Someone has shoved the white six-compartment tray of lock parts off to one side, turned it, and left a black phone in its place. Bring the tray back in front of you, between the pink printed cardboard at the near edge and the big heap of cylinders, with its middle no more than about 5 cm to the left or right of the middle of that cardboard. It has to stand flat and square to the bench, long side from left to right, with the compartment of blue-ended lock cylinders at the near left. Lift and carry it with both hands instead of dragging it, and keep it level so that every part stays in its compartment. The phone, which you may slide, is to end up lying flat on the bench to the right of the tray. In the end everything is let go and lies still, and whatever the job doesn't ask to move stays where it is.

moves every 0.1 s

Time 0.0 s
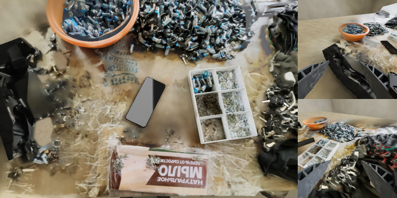C573 R631666299464559572590500544079e620582200 L377667307539560570587502450079e385603197

R496503503499501500460 L514502500499502501460
R493505506499502499460 L528505499498504502460
R489506507499501500460 L537506498498506502467
R488507507498501500474 L537506498498506502486
R489507507498501500487 L537506498498505502495
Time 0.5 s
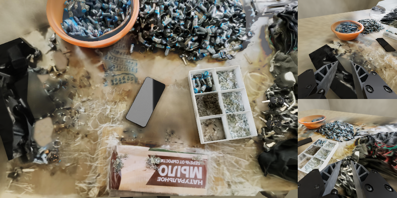C573 R628668302467562572591500541022e621583200 L391670307542563565583504444032e385603195

R491504505 L525505498499503502500
R492505505498501499500 L526505497499504501500
R491506506 L531507497498505502500
R488506507499501500500 L537507497497506502500
R492505505 L526505498498504501500
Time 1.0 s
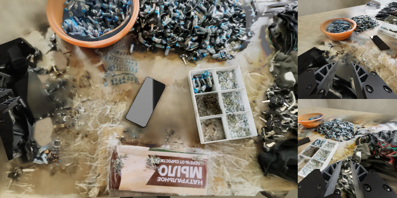C573 R624671305470564571592500539020e621583201 L405672306544566561578505438032e386602194

R491505505498501500500 L526505498498504502500e500504501
R491506507 L532507498498505503500e500504503
R488506508498501500500 L539504500499506502500
R492505505 L526503499499504501500
R491504506499501500500 L526504499498504501500
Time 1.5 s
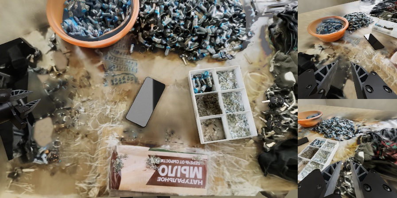C573 R620674308472566569593501536020e621585203 L420675305546569556573506432032e385602197

R491505507 L531506499498504502500
R487505508499501500500 L539505498498506502500
R492504506 L526504498498504502500
R491503506499501500500 L526504498499505502500
R491505507 L532505498498505502500
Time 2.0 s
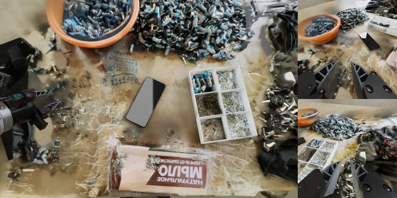C573 R617676310475568569594501534020e621586205 L433677304546572551569507428032e383601202

R487505508498501500500 L539506497497506502500
R491504505 L526504498499505502500
R491503507500501500500 L526505497499505502500
R491505507499502499500 L531506499498505502500
R488507507 L538505497497507502500
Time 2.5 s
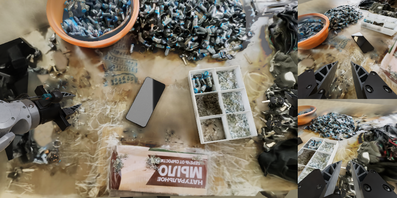C573 R613679314477570568595501531020e622588208 L451680304548576545562507422032e382594218

R491503506499500500500 L525504497498505502500
R492504506498501500500 L526505497499505503500
R490505508 L532507497498505503500
R487506509499501500500 L539508494497507503500
R491504505 L526506496498505502500
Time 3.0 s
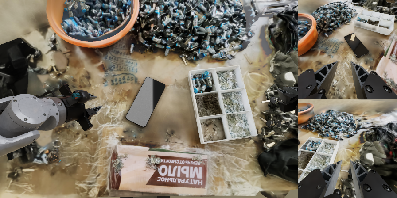C573 R609682317479572566596501529020e622590211 L465682303548579539556507417032e386584239

R491503506499501500500 L526505496498506502500
R491505507498502500500 L531506498498505502500
R487505509 L537506498499506502500
R491503506499500500500 L525505497499505502500e521489534
R492504506499501499500 L525505497498505502500e524488534
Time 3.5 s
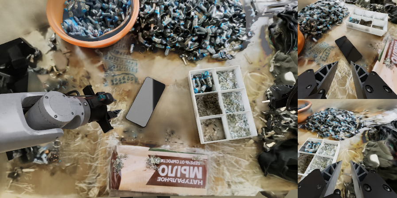C573 R606685320481574565596501526020e622592214 L480685301548581533549506413032e395581256

R491505508499502499500 L529506500498505503500
R487506508498501500500 L537506499499506503500
R491503506 L525505498499504502500
R492503506499501500500 L525505497498505502500e530492526
R492505507 L530507499498505503500e539490531
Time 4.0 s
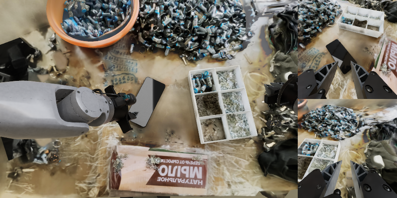C573 R602687323484576563597501524020e621594218 L494687300547584526542505409032e409578270

R488506508499502500500 L536506500500507503500
R493504506 L525504500500504502500
R491503506499500500500 L524505499499504502500e532495517
R491505507498501499500 L531506499498505503500e541494520
R490506509498502499500 L536506499498506503500
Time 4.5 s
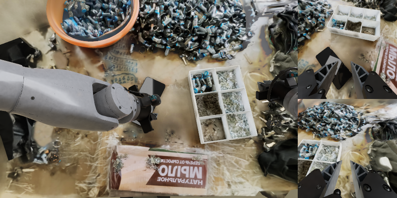C573 R598690326486578561598501521020e621597222 L510690300545587521534504406032e427576281

R492503507 L525504499499504502500
R492503506 L525505498499504502500e534496510
R492505507499502500500 L531506499498505502500e543494510
R490507508498502500500 L537506500499507503500
R492504506 L524504501500504502500
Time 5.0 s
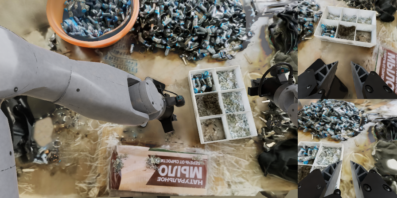C573 R594693329488579560598501518020e620600226 L524693299543589515526503404032e445576285

R493503506499501499500 L526504498499504501500
R493505507498502499500 L530506498498504502500e541498502
R489505508 L536505498498505502500e548496500
R493504507499501500500 L524504501500505503500
R494503505 L519504502500503502500
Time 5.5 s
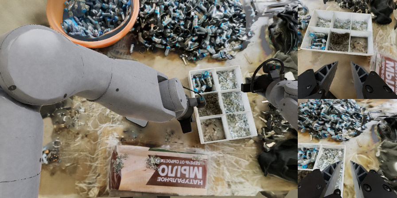C573 R590695331490581558599501516020e618602230 L538695298541591509519501402032e461576285

R495502505500501499500 L519504500499503501500
R495503505 L519503498499503501500e529497495
R495503504499501500500 L515503499e528494494
R497502503 L511502502501502502500
R497501503 L508502501
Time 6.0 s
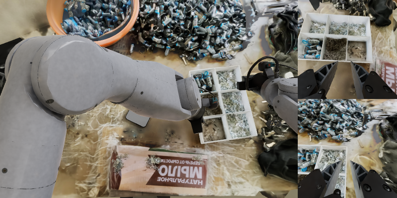C573 R588696333491582557599500515020e617604233 L545696297540592507516501401032e471577283

R498501503 L507501500500501501500
R499501502 L507502499
R499500502 L507501499499501500500
R499500502499501500500 L506501498e510499497
R499501502 L505501500500501500500e511498496
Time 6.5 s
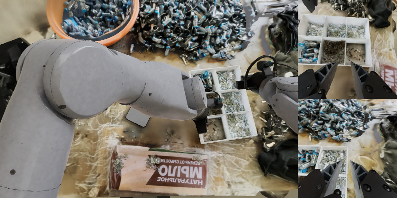C573 R588697333492582557599500514020e617604234 L548697297539592505515500401032e474577283

R499500502 L504501501
L502500501
hold
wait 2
R501506505 L501506500500501501500
R503511510500501500500 L501513500
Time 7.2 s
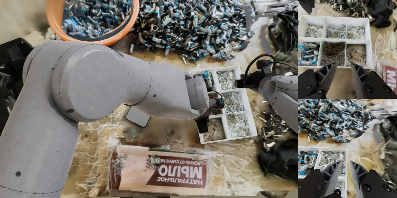C573 R588698335492582557599500514020e617605234 L549697297539592506514500401032e476577282

R501515510 L502516499
R498516508 L503515499
R498514506 L505512500
R499509503 L503507499
R499507503 L502506499
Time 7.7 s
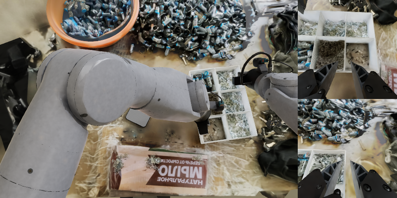C573 R588703339492582557599500513020e614609239 L551704297538592505513500401032e479583282

R499508503 L502506500
R499508503 L502506500
R499507502 L502506500
R499506502 L502506500
R499506501 L502505499
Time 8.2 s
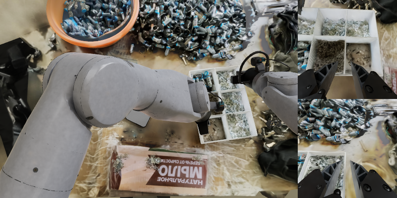C573 R588706341492582557599500513020e612611241 L552706298538592506513500401032e480586282

R500506501 L502505499
R500505501 L501504500
R500504500 L500502500
R500502499
R500502499
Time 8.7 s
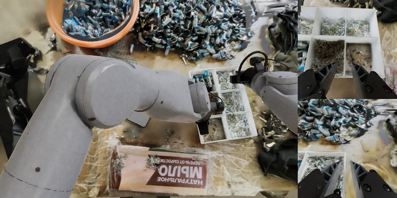C573 R588707342492582557599500513020e611611242 L552707298538592505513500401032e480587281

R500502499
R500502499
R500501498
R500501498
R500501499
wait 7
R501500500500500500480 L500500500500500500468
R501500500500500500480 L500500500500500500468
R500500500500500500493 L500500500500500500483
hold
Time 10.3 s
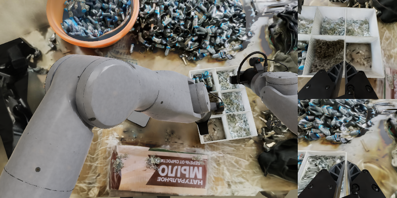C573 R587707341492582557599501513003e612611242 L552707297538592505513500401003e480586281

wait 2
R501494500 L500494500
R501488500 L500488500
R501477502 L501478501
R502468505 L502470504
R502475506 L502479505
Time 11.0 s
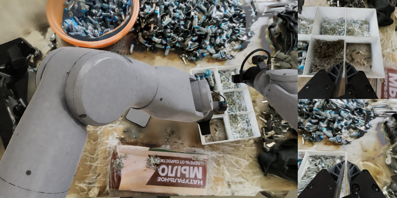C573 R587702340492583555599501513003e613608240 L552701296538593504513499401003e479581281

R502487506 L502490505
R501494504 L501496503
R500494504 L501497503
R501494504 L501497503
R501495504 L501497503
R501494504 L501497503
R501494504 L501497503
R501495504 L501497502
R501495504 L501497502
R501495504 L501498502
R501495504 L501498502
R501495504 L501498502
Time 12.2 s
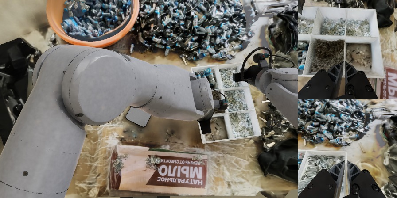C573 R587700341492583556599501513003e614608240 L552699297538592505513500401003e478580281

R501496503 L502498501
R501497502 L501499500
R501498501 L501500500
R501498501
R500498501
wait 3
R489499501 L490500499
R478499501 L480501499
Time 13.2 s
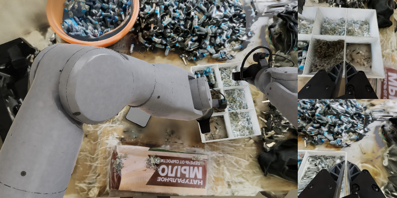C573 R587699341493582557599500513002e614608240 L551699297539592506513500401003e478579282

R466500501500498500498 L470501498499499500498
R461501500500497500498 L466501497499498500498
R461501500500497501498 L465500496
R461500500 L466500496500498501498
R460500500500498501498 L465500497
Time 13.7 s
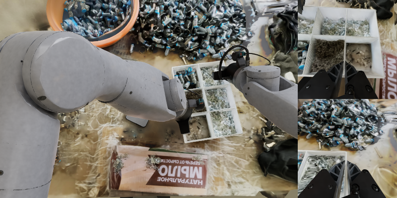C573 R569699342492582556599500515002e610611245 L534699297539592507516500401002e467574284

R461501500500497501498 L466501497500498501498
R461501500500497501498 L466501497e488488499
R460501499 L465500497499498500498e488487498
R461501499500498501498 L465500497
R460500500500497501498 L465500497500498501498
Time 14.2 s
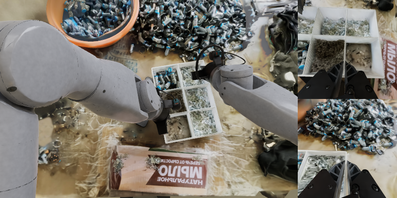C573 R551699342490582556598500519002e605615251 L518699297539592508519500402002e459569284

R459500500500497500498 L465500496
R461500499 L466501496499498501498
R461500499500497501498 L466501496499498501498
R459500499500497501498 L465500496500498500498
R460500499 L466500497500498500498
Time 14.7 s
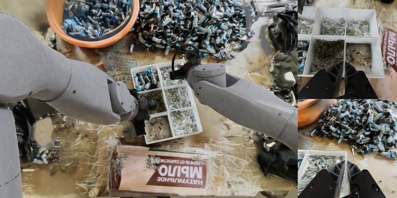C573 R533699343488582556598499522003e596619258 L501699296539592509522500402002e450565283

R460500500500498501498 L466500497499497501498
R459501500500497501498 L465500497
R460501499500497501498 L466501496500498500498
R460500498 L466501496500498500498
R460500498500497500498 L465500496499498501498
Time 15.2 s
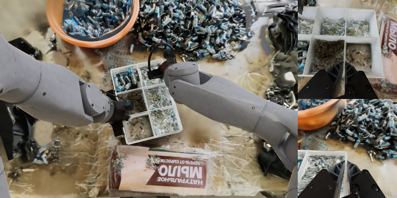C573 R515699343486582556597500525003e586623264 L485699296538592510525500403003e441563281

R460501498500497500498 L466500496499497501498
R460500498 L466501496e476498493
R459501498499497501498 L465501495499498500498e475499492
R460500498500497501498 L467500496499497500498
R461500498500497500498 L467500496
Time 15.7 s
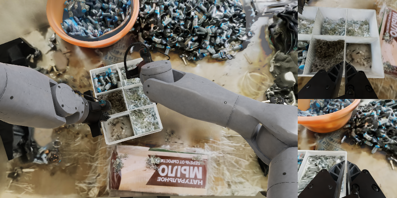C573 R497699344484582555596500528003e573626270 L468699295538592511528500404002e431562278

R459500498 L465500496500498501498
R460500498500497500498 L466501496500498501498
R461500498500497500498 L467501496499497500498
R460500498 L466500496e478500490
R461499498500497500498 L466500496500498501498e479500489
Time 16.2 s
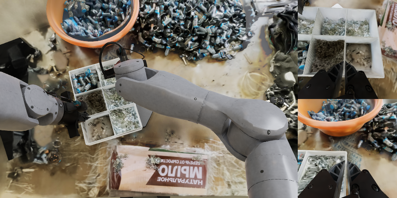C573 R479699344483582554595500530002e557627273 L452699294537592512531500405002e423562274

R461501497500497500498 L467502496500497501498
R462503498 L468504496
R465504498500498500498 L470505497499498500498
R475503497 L480504497
R481507497500498500498 L486507496
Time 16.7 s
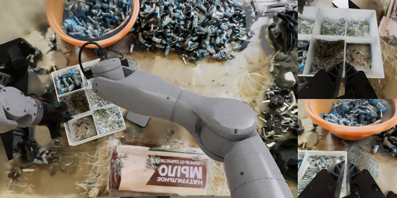C573 R465700345481582554595500532002e544627273 L439700294537592513533500406003e417563272

R483510497 L487510496
R485510496 L488510496
R488507496 L492508496499499500498
R492507497 L496508496
R495508497 L498508497
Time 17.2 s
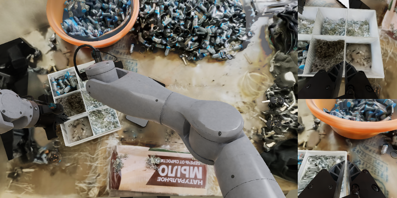C573 R461704345481582554594500533002e538627272 L435704294537592514534500406003e415567272

R496507497 L499508497
R496506497 L499507497
R496506497 L499506497
R496506498 L499506498
R497506498 L500506498e495506498
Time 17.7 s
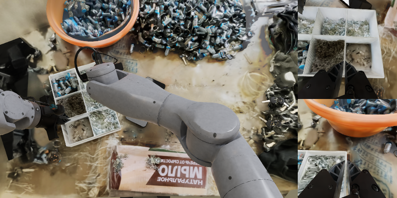C573 R460707345481582554594500533002e536628271 L435707294537592514534500406003e415570273

R497504497 L500505497e495504498
R497502497 L500503497
R497502497 L499503497
R497502497 L499503497
R497502497 L499502497
R497502497 L499502497
R497502497 L499503497
R497502496 L499503497
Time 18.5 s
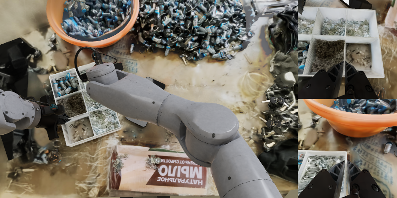C573 R460707345481582554594500533002e536628271 L435707294537592514534500406003e414570272

R497502496 L499502497
R497502496 L499502497
R498502496 L499503496
R498502496 L499503497
R497502496 L499502497
R497502496 L499502497
R498501496499499500540 L500502498
R498501496499499500540 L500501499
R500492491499499500540
R504484485500499500540
R508478481499496499532
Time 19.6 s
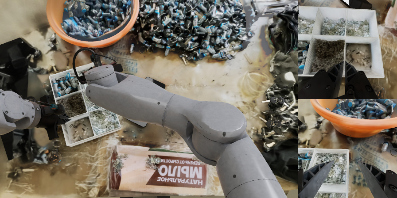C573 R461703341480582554594500535068e541628272 L435707294537592514534500406003e414570272

R513476478497494498516
R511482486498496499500
R512493490497492498500
R516500487495486495500
R520501489495484494500
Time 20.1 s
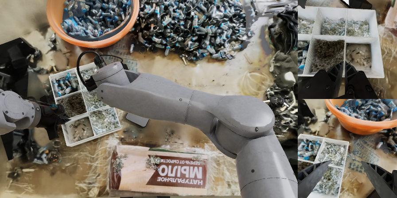C573 R465697334476585546588499548077e552625274 L435707294537592514534500406003e414570272

R520502489495484494500
R521502490495484494500
R520502490494484494500
R520502491495485494500
R520501490495485494500
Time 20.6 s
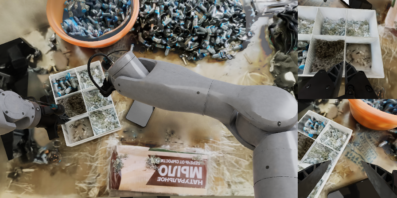C573 R475697327473592528568498574077e561617278 L435707294537592514534500406003e414570272

R519502490495486494500e506470510
R516501493496488495500e501468511
R514499497498490495500
R509500499499495497500
R507502497498496498500
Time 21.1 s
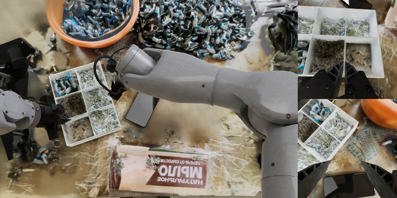C573 R480697324474595518554499584077e562606281 L435707294537592514534500406003e414570272

R508503495498495497500e495481505 Le496500497
R509502496498495497500e494478505 Le496500497
R507500498499495497500
R506501498499496498500
R506502496498496498500
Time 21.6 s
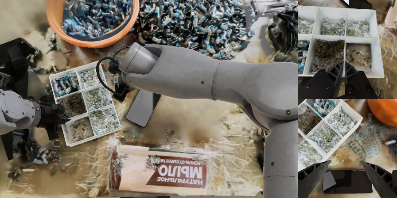C573 R482698323475596514547500588077e561601282 L435707294537592513534500406003e413570272

R507502496498496497500e493485503
R505502498499498498500e494487502
R503500501
R501501499
R501502498
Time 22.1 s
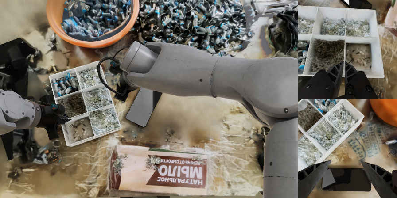C573 R484698322476596512544500590077e559597283 L435707294537592513534500406003e413570272

R501502497
R502502497
R502502498
R502502498
R502502498
R502502498
R502502498
R501501498
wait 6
R502509499
R504517499
R505523498
R504524498
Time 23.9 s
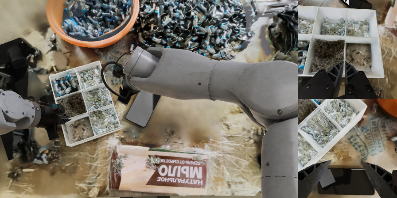C573 R485703322477597512545500590077e559600283 L435707294537592513534500406003e413570272

R504523497e493507499
R504520498e493506500
R506513497
R508508496
R516504493500499500500
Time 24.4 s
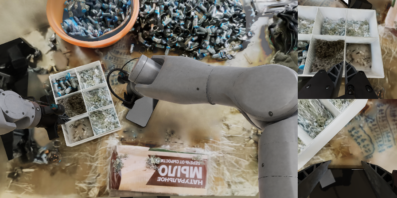C573 R488712320477597511544500590077e558603282 L435707294537592513534500406003e413570272

R523502490500497500500
R531500491501494500500
R535499491500491500500
R531499493500492500500
R531499496500493500500
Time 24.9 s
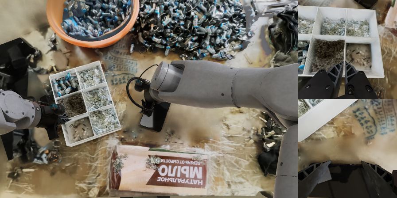C573 R502712314475597509533500594077e569598281 L435707294537592513534500406003e413570272

R534499495500492500500
R532500497500493499500
R531499497500493500500
R533499497500492500500
R533500498500494499500
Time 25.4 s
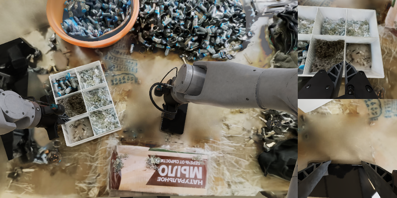C573 R518712311474597504518501598077e578593278 L435707294537592513534500406003e413570272

R532499500501494500500
R534499500500493500500
R532499500500495499500
R532499502501495500500e516497492
R534499501500493500500e517497491
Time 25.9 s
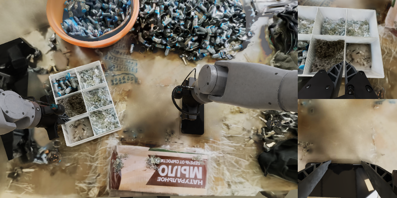C573 R535712310474597501505500600077e585589275 L435707294537592513534500406003e413570272

R532500502500495500500
R532499505
R535499506500498500500
R533500506
R526500506
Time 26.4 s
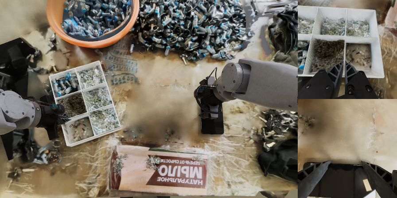C573 R549712311474596500500500600077e591588271 L435707294537592513534500406003e413570272

R522500505
R511493504
R499485502
R484469501
R477457501
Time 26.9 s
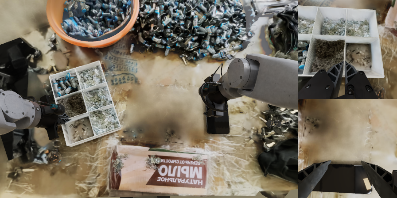C573 R552707311475597499501501600077e593584269 L435707294537592513534500406003e413570272

R483470503
R494488504
R500499500
hold
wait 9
R489498503501504501460
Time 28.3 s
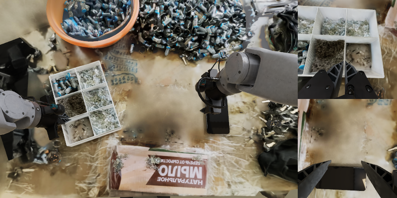C573 R548699312474597501502500600070e593580269 L435707294537592513534500406003e413570272

R478497506502509502460
R468496507502511503460
R464497507501512504475
R469497505501509503488
R469498505502509503500
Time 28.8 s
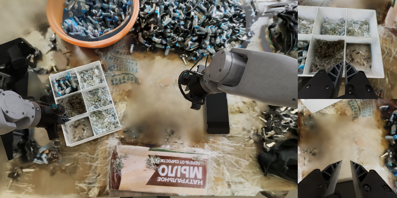C573 R535697316471595509520497598020e592581270 L435707294537592513534500406003e413570272

R465497507502511504500
R469498504501509503500
R470498504501510503500
R466498506502512504500
R469498504502509503500
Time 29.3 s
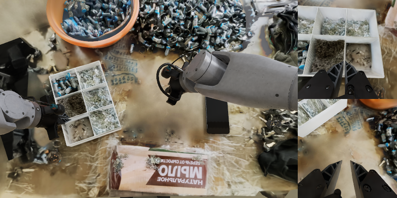C573 R520695322469593520542494591020e589586273 L435707294537592513534500406003e413570272

R468500503501509503500
R465499506502511504500
R469500505501509503500e490518505
R469501505501510503500e488519505
R465501507502513504500
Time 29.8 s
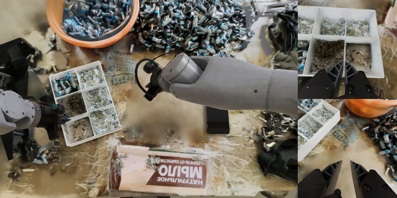C573 R503694326470590531561494579020e582594276 L435707294537592513534500406003e413570272

R468501504501509504500
R468501505501509504500
R466501509502513503500
R467501504502510503500
R466502503502509504500
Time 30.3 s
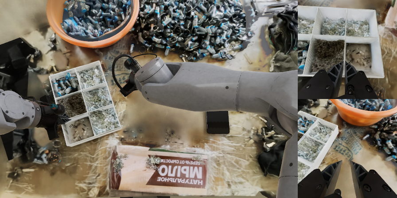C573 R488694330472587540576495565020e571602279 L435707294537592513534500406003e413570272

R465503507502512504500
R468502505501510503500
R467503504501510504500
R467503507502511504500
R468504503501509503500 Le496501497
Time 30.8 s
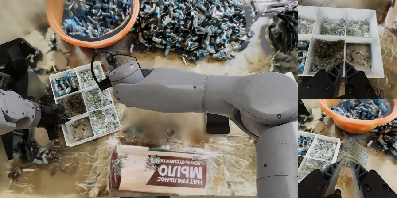C573 R474696335476584548588497548020e558609281 L435707294537592513534500406003e413570272

R480502501501505502500 Le496501497
R484502501501505502500
R485502504501506502500
R483502501500505502500
R487502501500504501500
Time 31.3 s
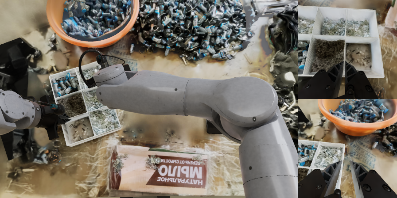C573 R466696336479583552592499540020e549613280 L435707294537592513534500406003e412570271

R489502501501503501500
R491501501501503501500
R492501501500503501500
R493501501
R493501501500502501500
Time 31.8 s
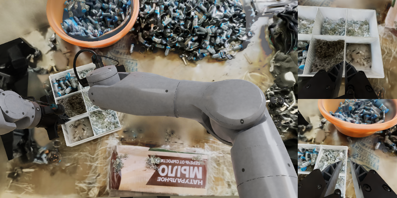C573 R463697337480582553593499536020e545614279 L435707294537592513534500406003e412570271

R494501501500503501500
R494500501
R496500500
hold
hold
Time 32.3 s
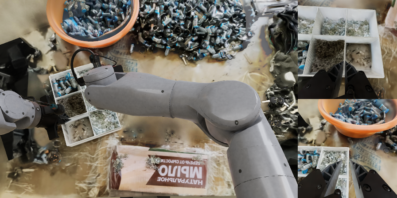C573 R461697337481582554594500534020e543615279 L435707294537592513534500406003e412570271

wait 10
R502506505
R504511510 L500501499
R503515511
R499515509
R497513506
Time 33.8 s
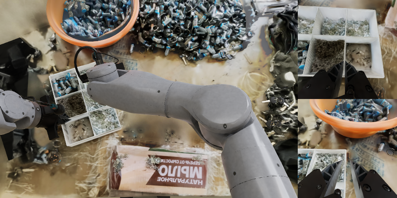C573 R462702342481582554594500533020e540617278 L435707294537592513534500406003e412570271

R498508502
R499506502
R499507503
R499507503
R499506502
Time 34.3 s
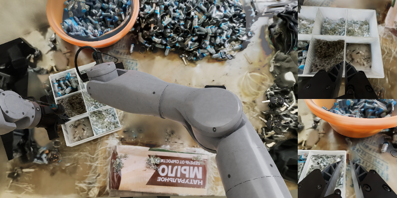C573 R461705344481582554594500533020e536619276 L435707294537592513534500406003e412570271

R499505502
R499505502
R499505501
R499505501
R500503500
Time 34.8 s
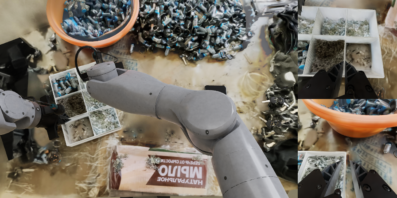C573 R461707345481582554594500533020e534619275 L435707294537592513534500406003e412570271

hold
hold
hold
R500501499500500500480
R500501500500500500480
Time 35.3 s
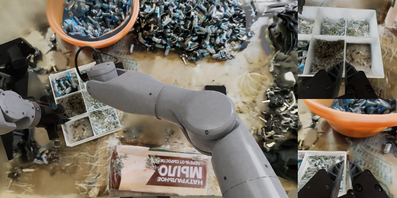C573 R460707345481582554594500533005e534619275 L435707294537592513534500406003e412570271

R500500500500500500493
hold
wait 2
R501494500 L500495499
R501488500 L500489499
R499478502 L499479501
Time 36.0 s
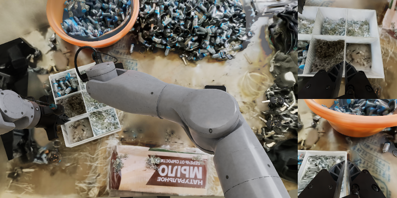C573 R461706344481583553594500533002e535619276 L435705293537592513534499406003e411569270

R499471504 L499473502
R500479504 L500482503
R500491504 L500493502
R500497502
R500498502
R500498502
R500498502
R500498502
R500498502
R500498502
R500498502
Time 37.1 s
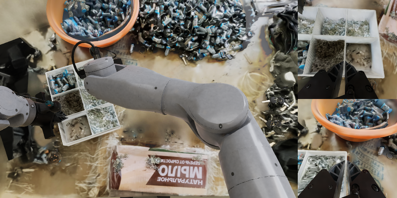C573 R460699345481582553594500534002e538615278 L435699294537592513534500406003e412562268

R500498502
R501499501
R501499501
hold
R502499502501496500498 L509500499500496500498
R505499504501492500498 L519500497500492500498
R508500504500489500498 L530500495500489500498
R509501504499487500498 L535500495500487500498
R508501503499488500498 L532500495499489500498
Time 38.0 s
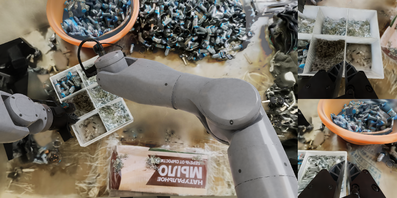C573 R463699347471582550587500549002e543613280 L447699293533592520552500414003e413562268

R509500502500488500498 L533500496499490499498
R509500501500487500498 L536500496500488499498e498509503
R508501501500488499498 L533500496500489500498e497510503
R507501499500488499498 L534500495500489499498
R508501499499487500498 L537500496500488499498
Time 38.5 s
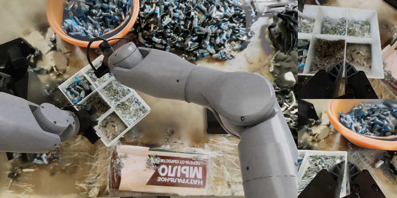C573 R466698347462582544575499566003e548609281 L460699291528592527568501427003e413566270

R509501499499488500498 L535500497500490499498
R509501498500489500498 L535500498500490499498
R509501497500487500498 L537500498500488499498
R509501497499488500498 L536499498500489499498
R510501497499489500498 L536499500500490499498
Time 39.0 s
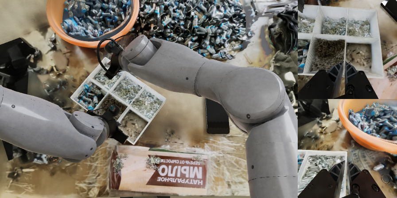C573 R470699346452582532556500583003e552606282 L479699290520592532584501446003e421574278

R510500496500488500498 L538500501500488499498
R510500496500489499498 L536500501501489499498
R510500495500488500498 L536500502501489499498e538508516
R510501494500487500498 L538500502500488499498e544505515
R512501495500489500498 L536499503501491499498
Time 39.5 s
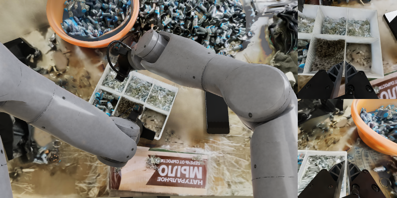C573 R473699342447582521537500593002e553603282 L494699290512593536594501465003e436580284

R511500494500489500498 L536499504501490499498
R512500492500487500498 L538499504500488499498e539508507
R512501493500488500498 L536499504501489498498e541502505
R513502493500489500498 L535501505501490499498
R513504492500489500498 L535503505501489499498
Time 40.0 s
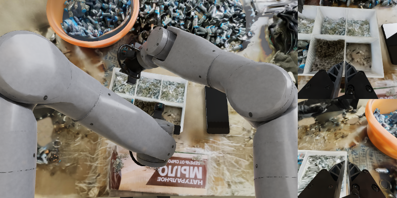C573 R479699337443582508513500599002e555602283 L512699292504592538599501488003e454585287

R513505491499490499498 L533504504500489499498
R508504495499494500498 L522502502500494499498e522505499
R505507496500496500498 L516506501500496499498e519503498
R503508496500496501498 L514508502501496499498
R504510496500496500498 L514508501500496499498
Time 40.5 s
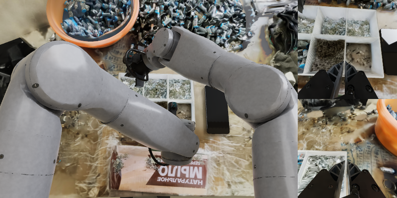C573 R483702335443582501501500600002e555604282 L520702293499592539600500501003e465589286

R502507497 L510506500
R500507499 L506506500
R499507499 L504507499
R499507499 L503506498
R499506499 L503505499
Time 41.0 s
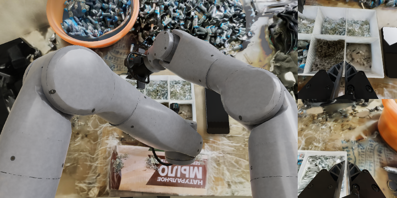C573 R483706334443582500500500600003e554606282 L522705294499592539600501502003e470589285

R499506499 L503505499
R499506499 L503505499
R498506499 L503505499
R498504499 L503504499
R498502499 L503503498
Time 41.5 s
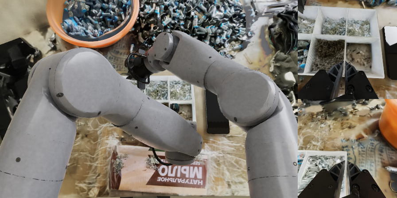C573 R484707334443582500500499600002e552608281 L522707294498592539600501503003e472589284

R498502499 L503502498
R498502499 L503502498
R498502498 L503502498
R498502498 L503502498
R499502498 L503503498
R499502498 L503503498
R498502498 L503502498
R498502498 L503502498
R498502498 L503502498
R498502498 L503502498
R499502498 L503502498
R499502498 L503502498
R498502498499500501518 L503502498500501499529
R498501498499500501518 L503501498500501499529
R499492497499499500512 L502492497499501499520
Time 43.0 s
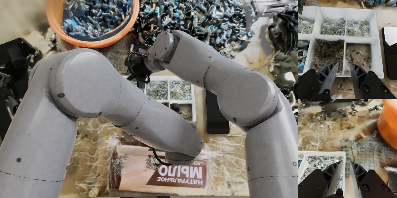C573 R483706335443582501500499600018e553607281 L522706294499592539600500502029e471588284

R499484496 L502483497
R500467498 L502466498e479488504
R501455498 L502454498e473484504
R512452499 L492454498
R523457500 L481458499
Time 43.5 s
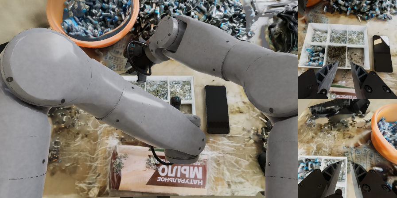C573 R485688334443582500499499600019e560593283 L519688294499592539600500502031e462580286

R518477500 L486477499e475490500
R507494499 L498493499e489504501
R501503495 L502502495
R501503495 L501501496
R501503495 L501501497
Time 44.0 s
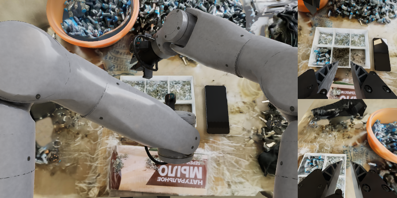C573 R489683335443582501499499600019e564589282 L517684294499592539600500502031e456577286

R500503496 L501501498
R500503496 L502501499
R500503496 L502501499
R500503496
R500503496
R500503496
R501503496
R501503497
R500502498
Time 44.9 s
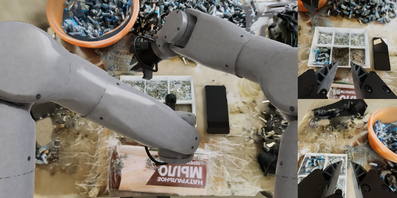C573 R488684334443582500499500600019e564589282 L517684293500592539600500502031e456577286

hold
hold
hold
hold
hold
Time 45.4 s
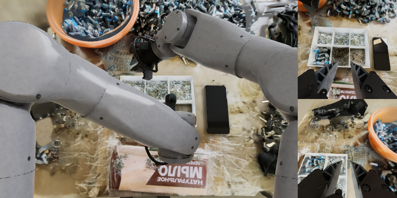C573 R488684334443582500499500600019e564589282 L517684293500592539600500502031e456577286

hold
hold
hold
hold
hold
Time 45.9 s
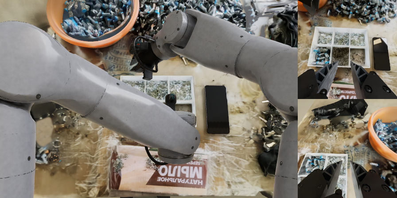C573 R489684334443582500499500600019e564589282 L517684293500592539600500502031e456577286

done
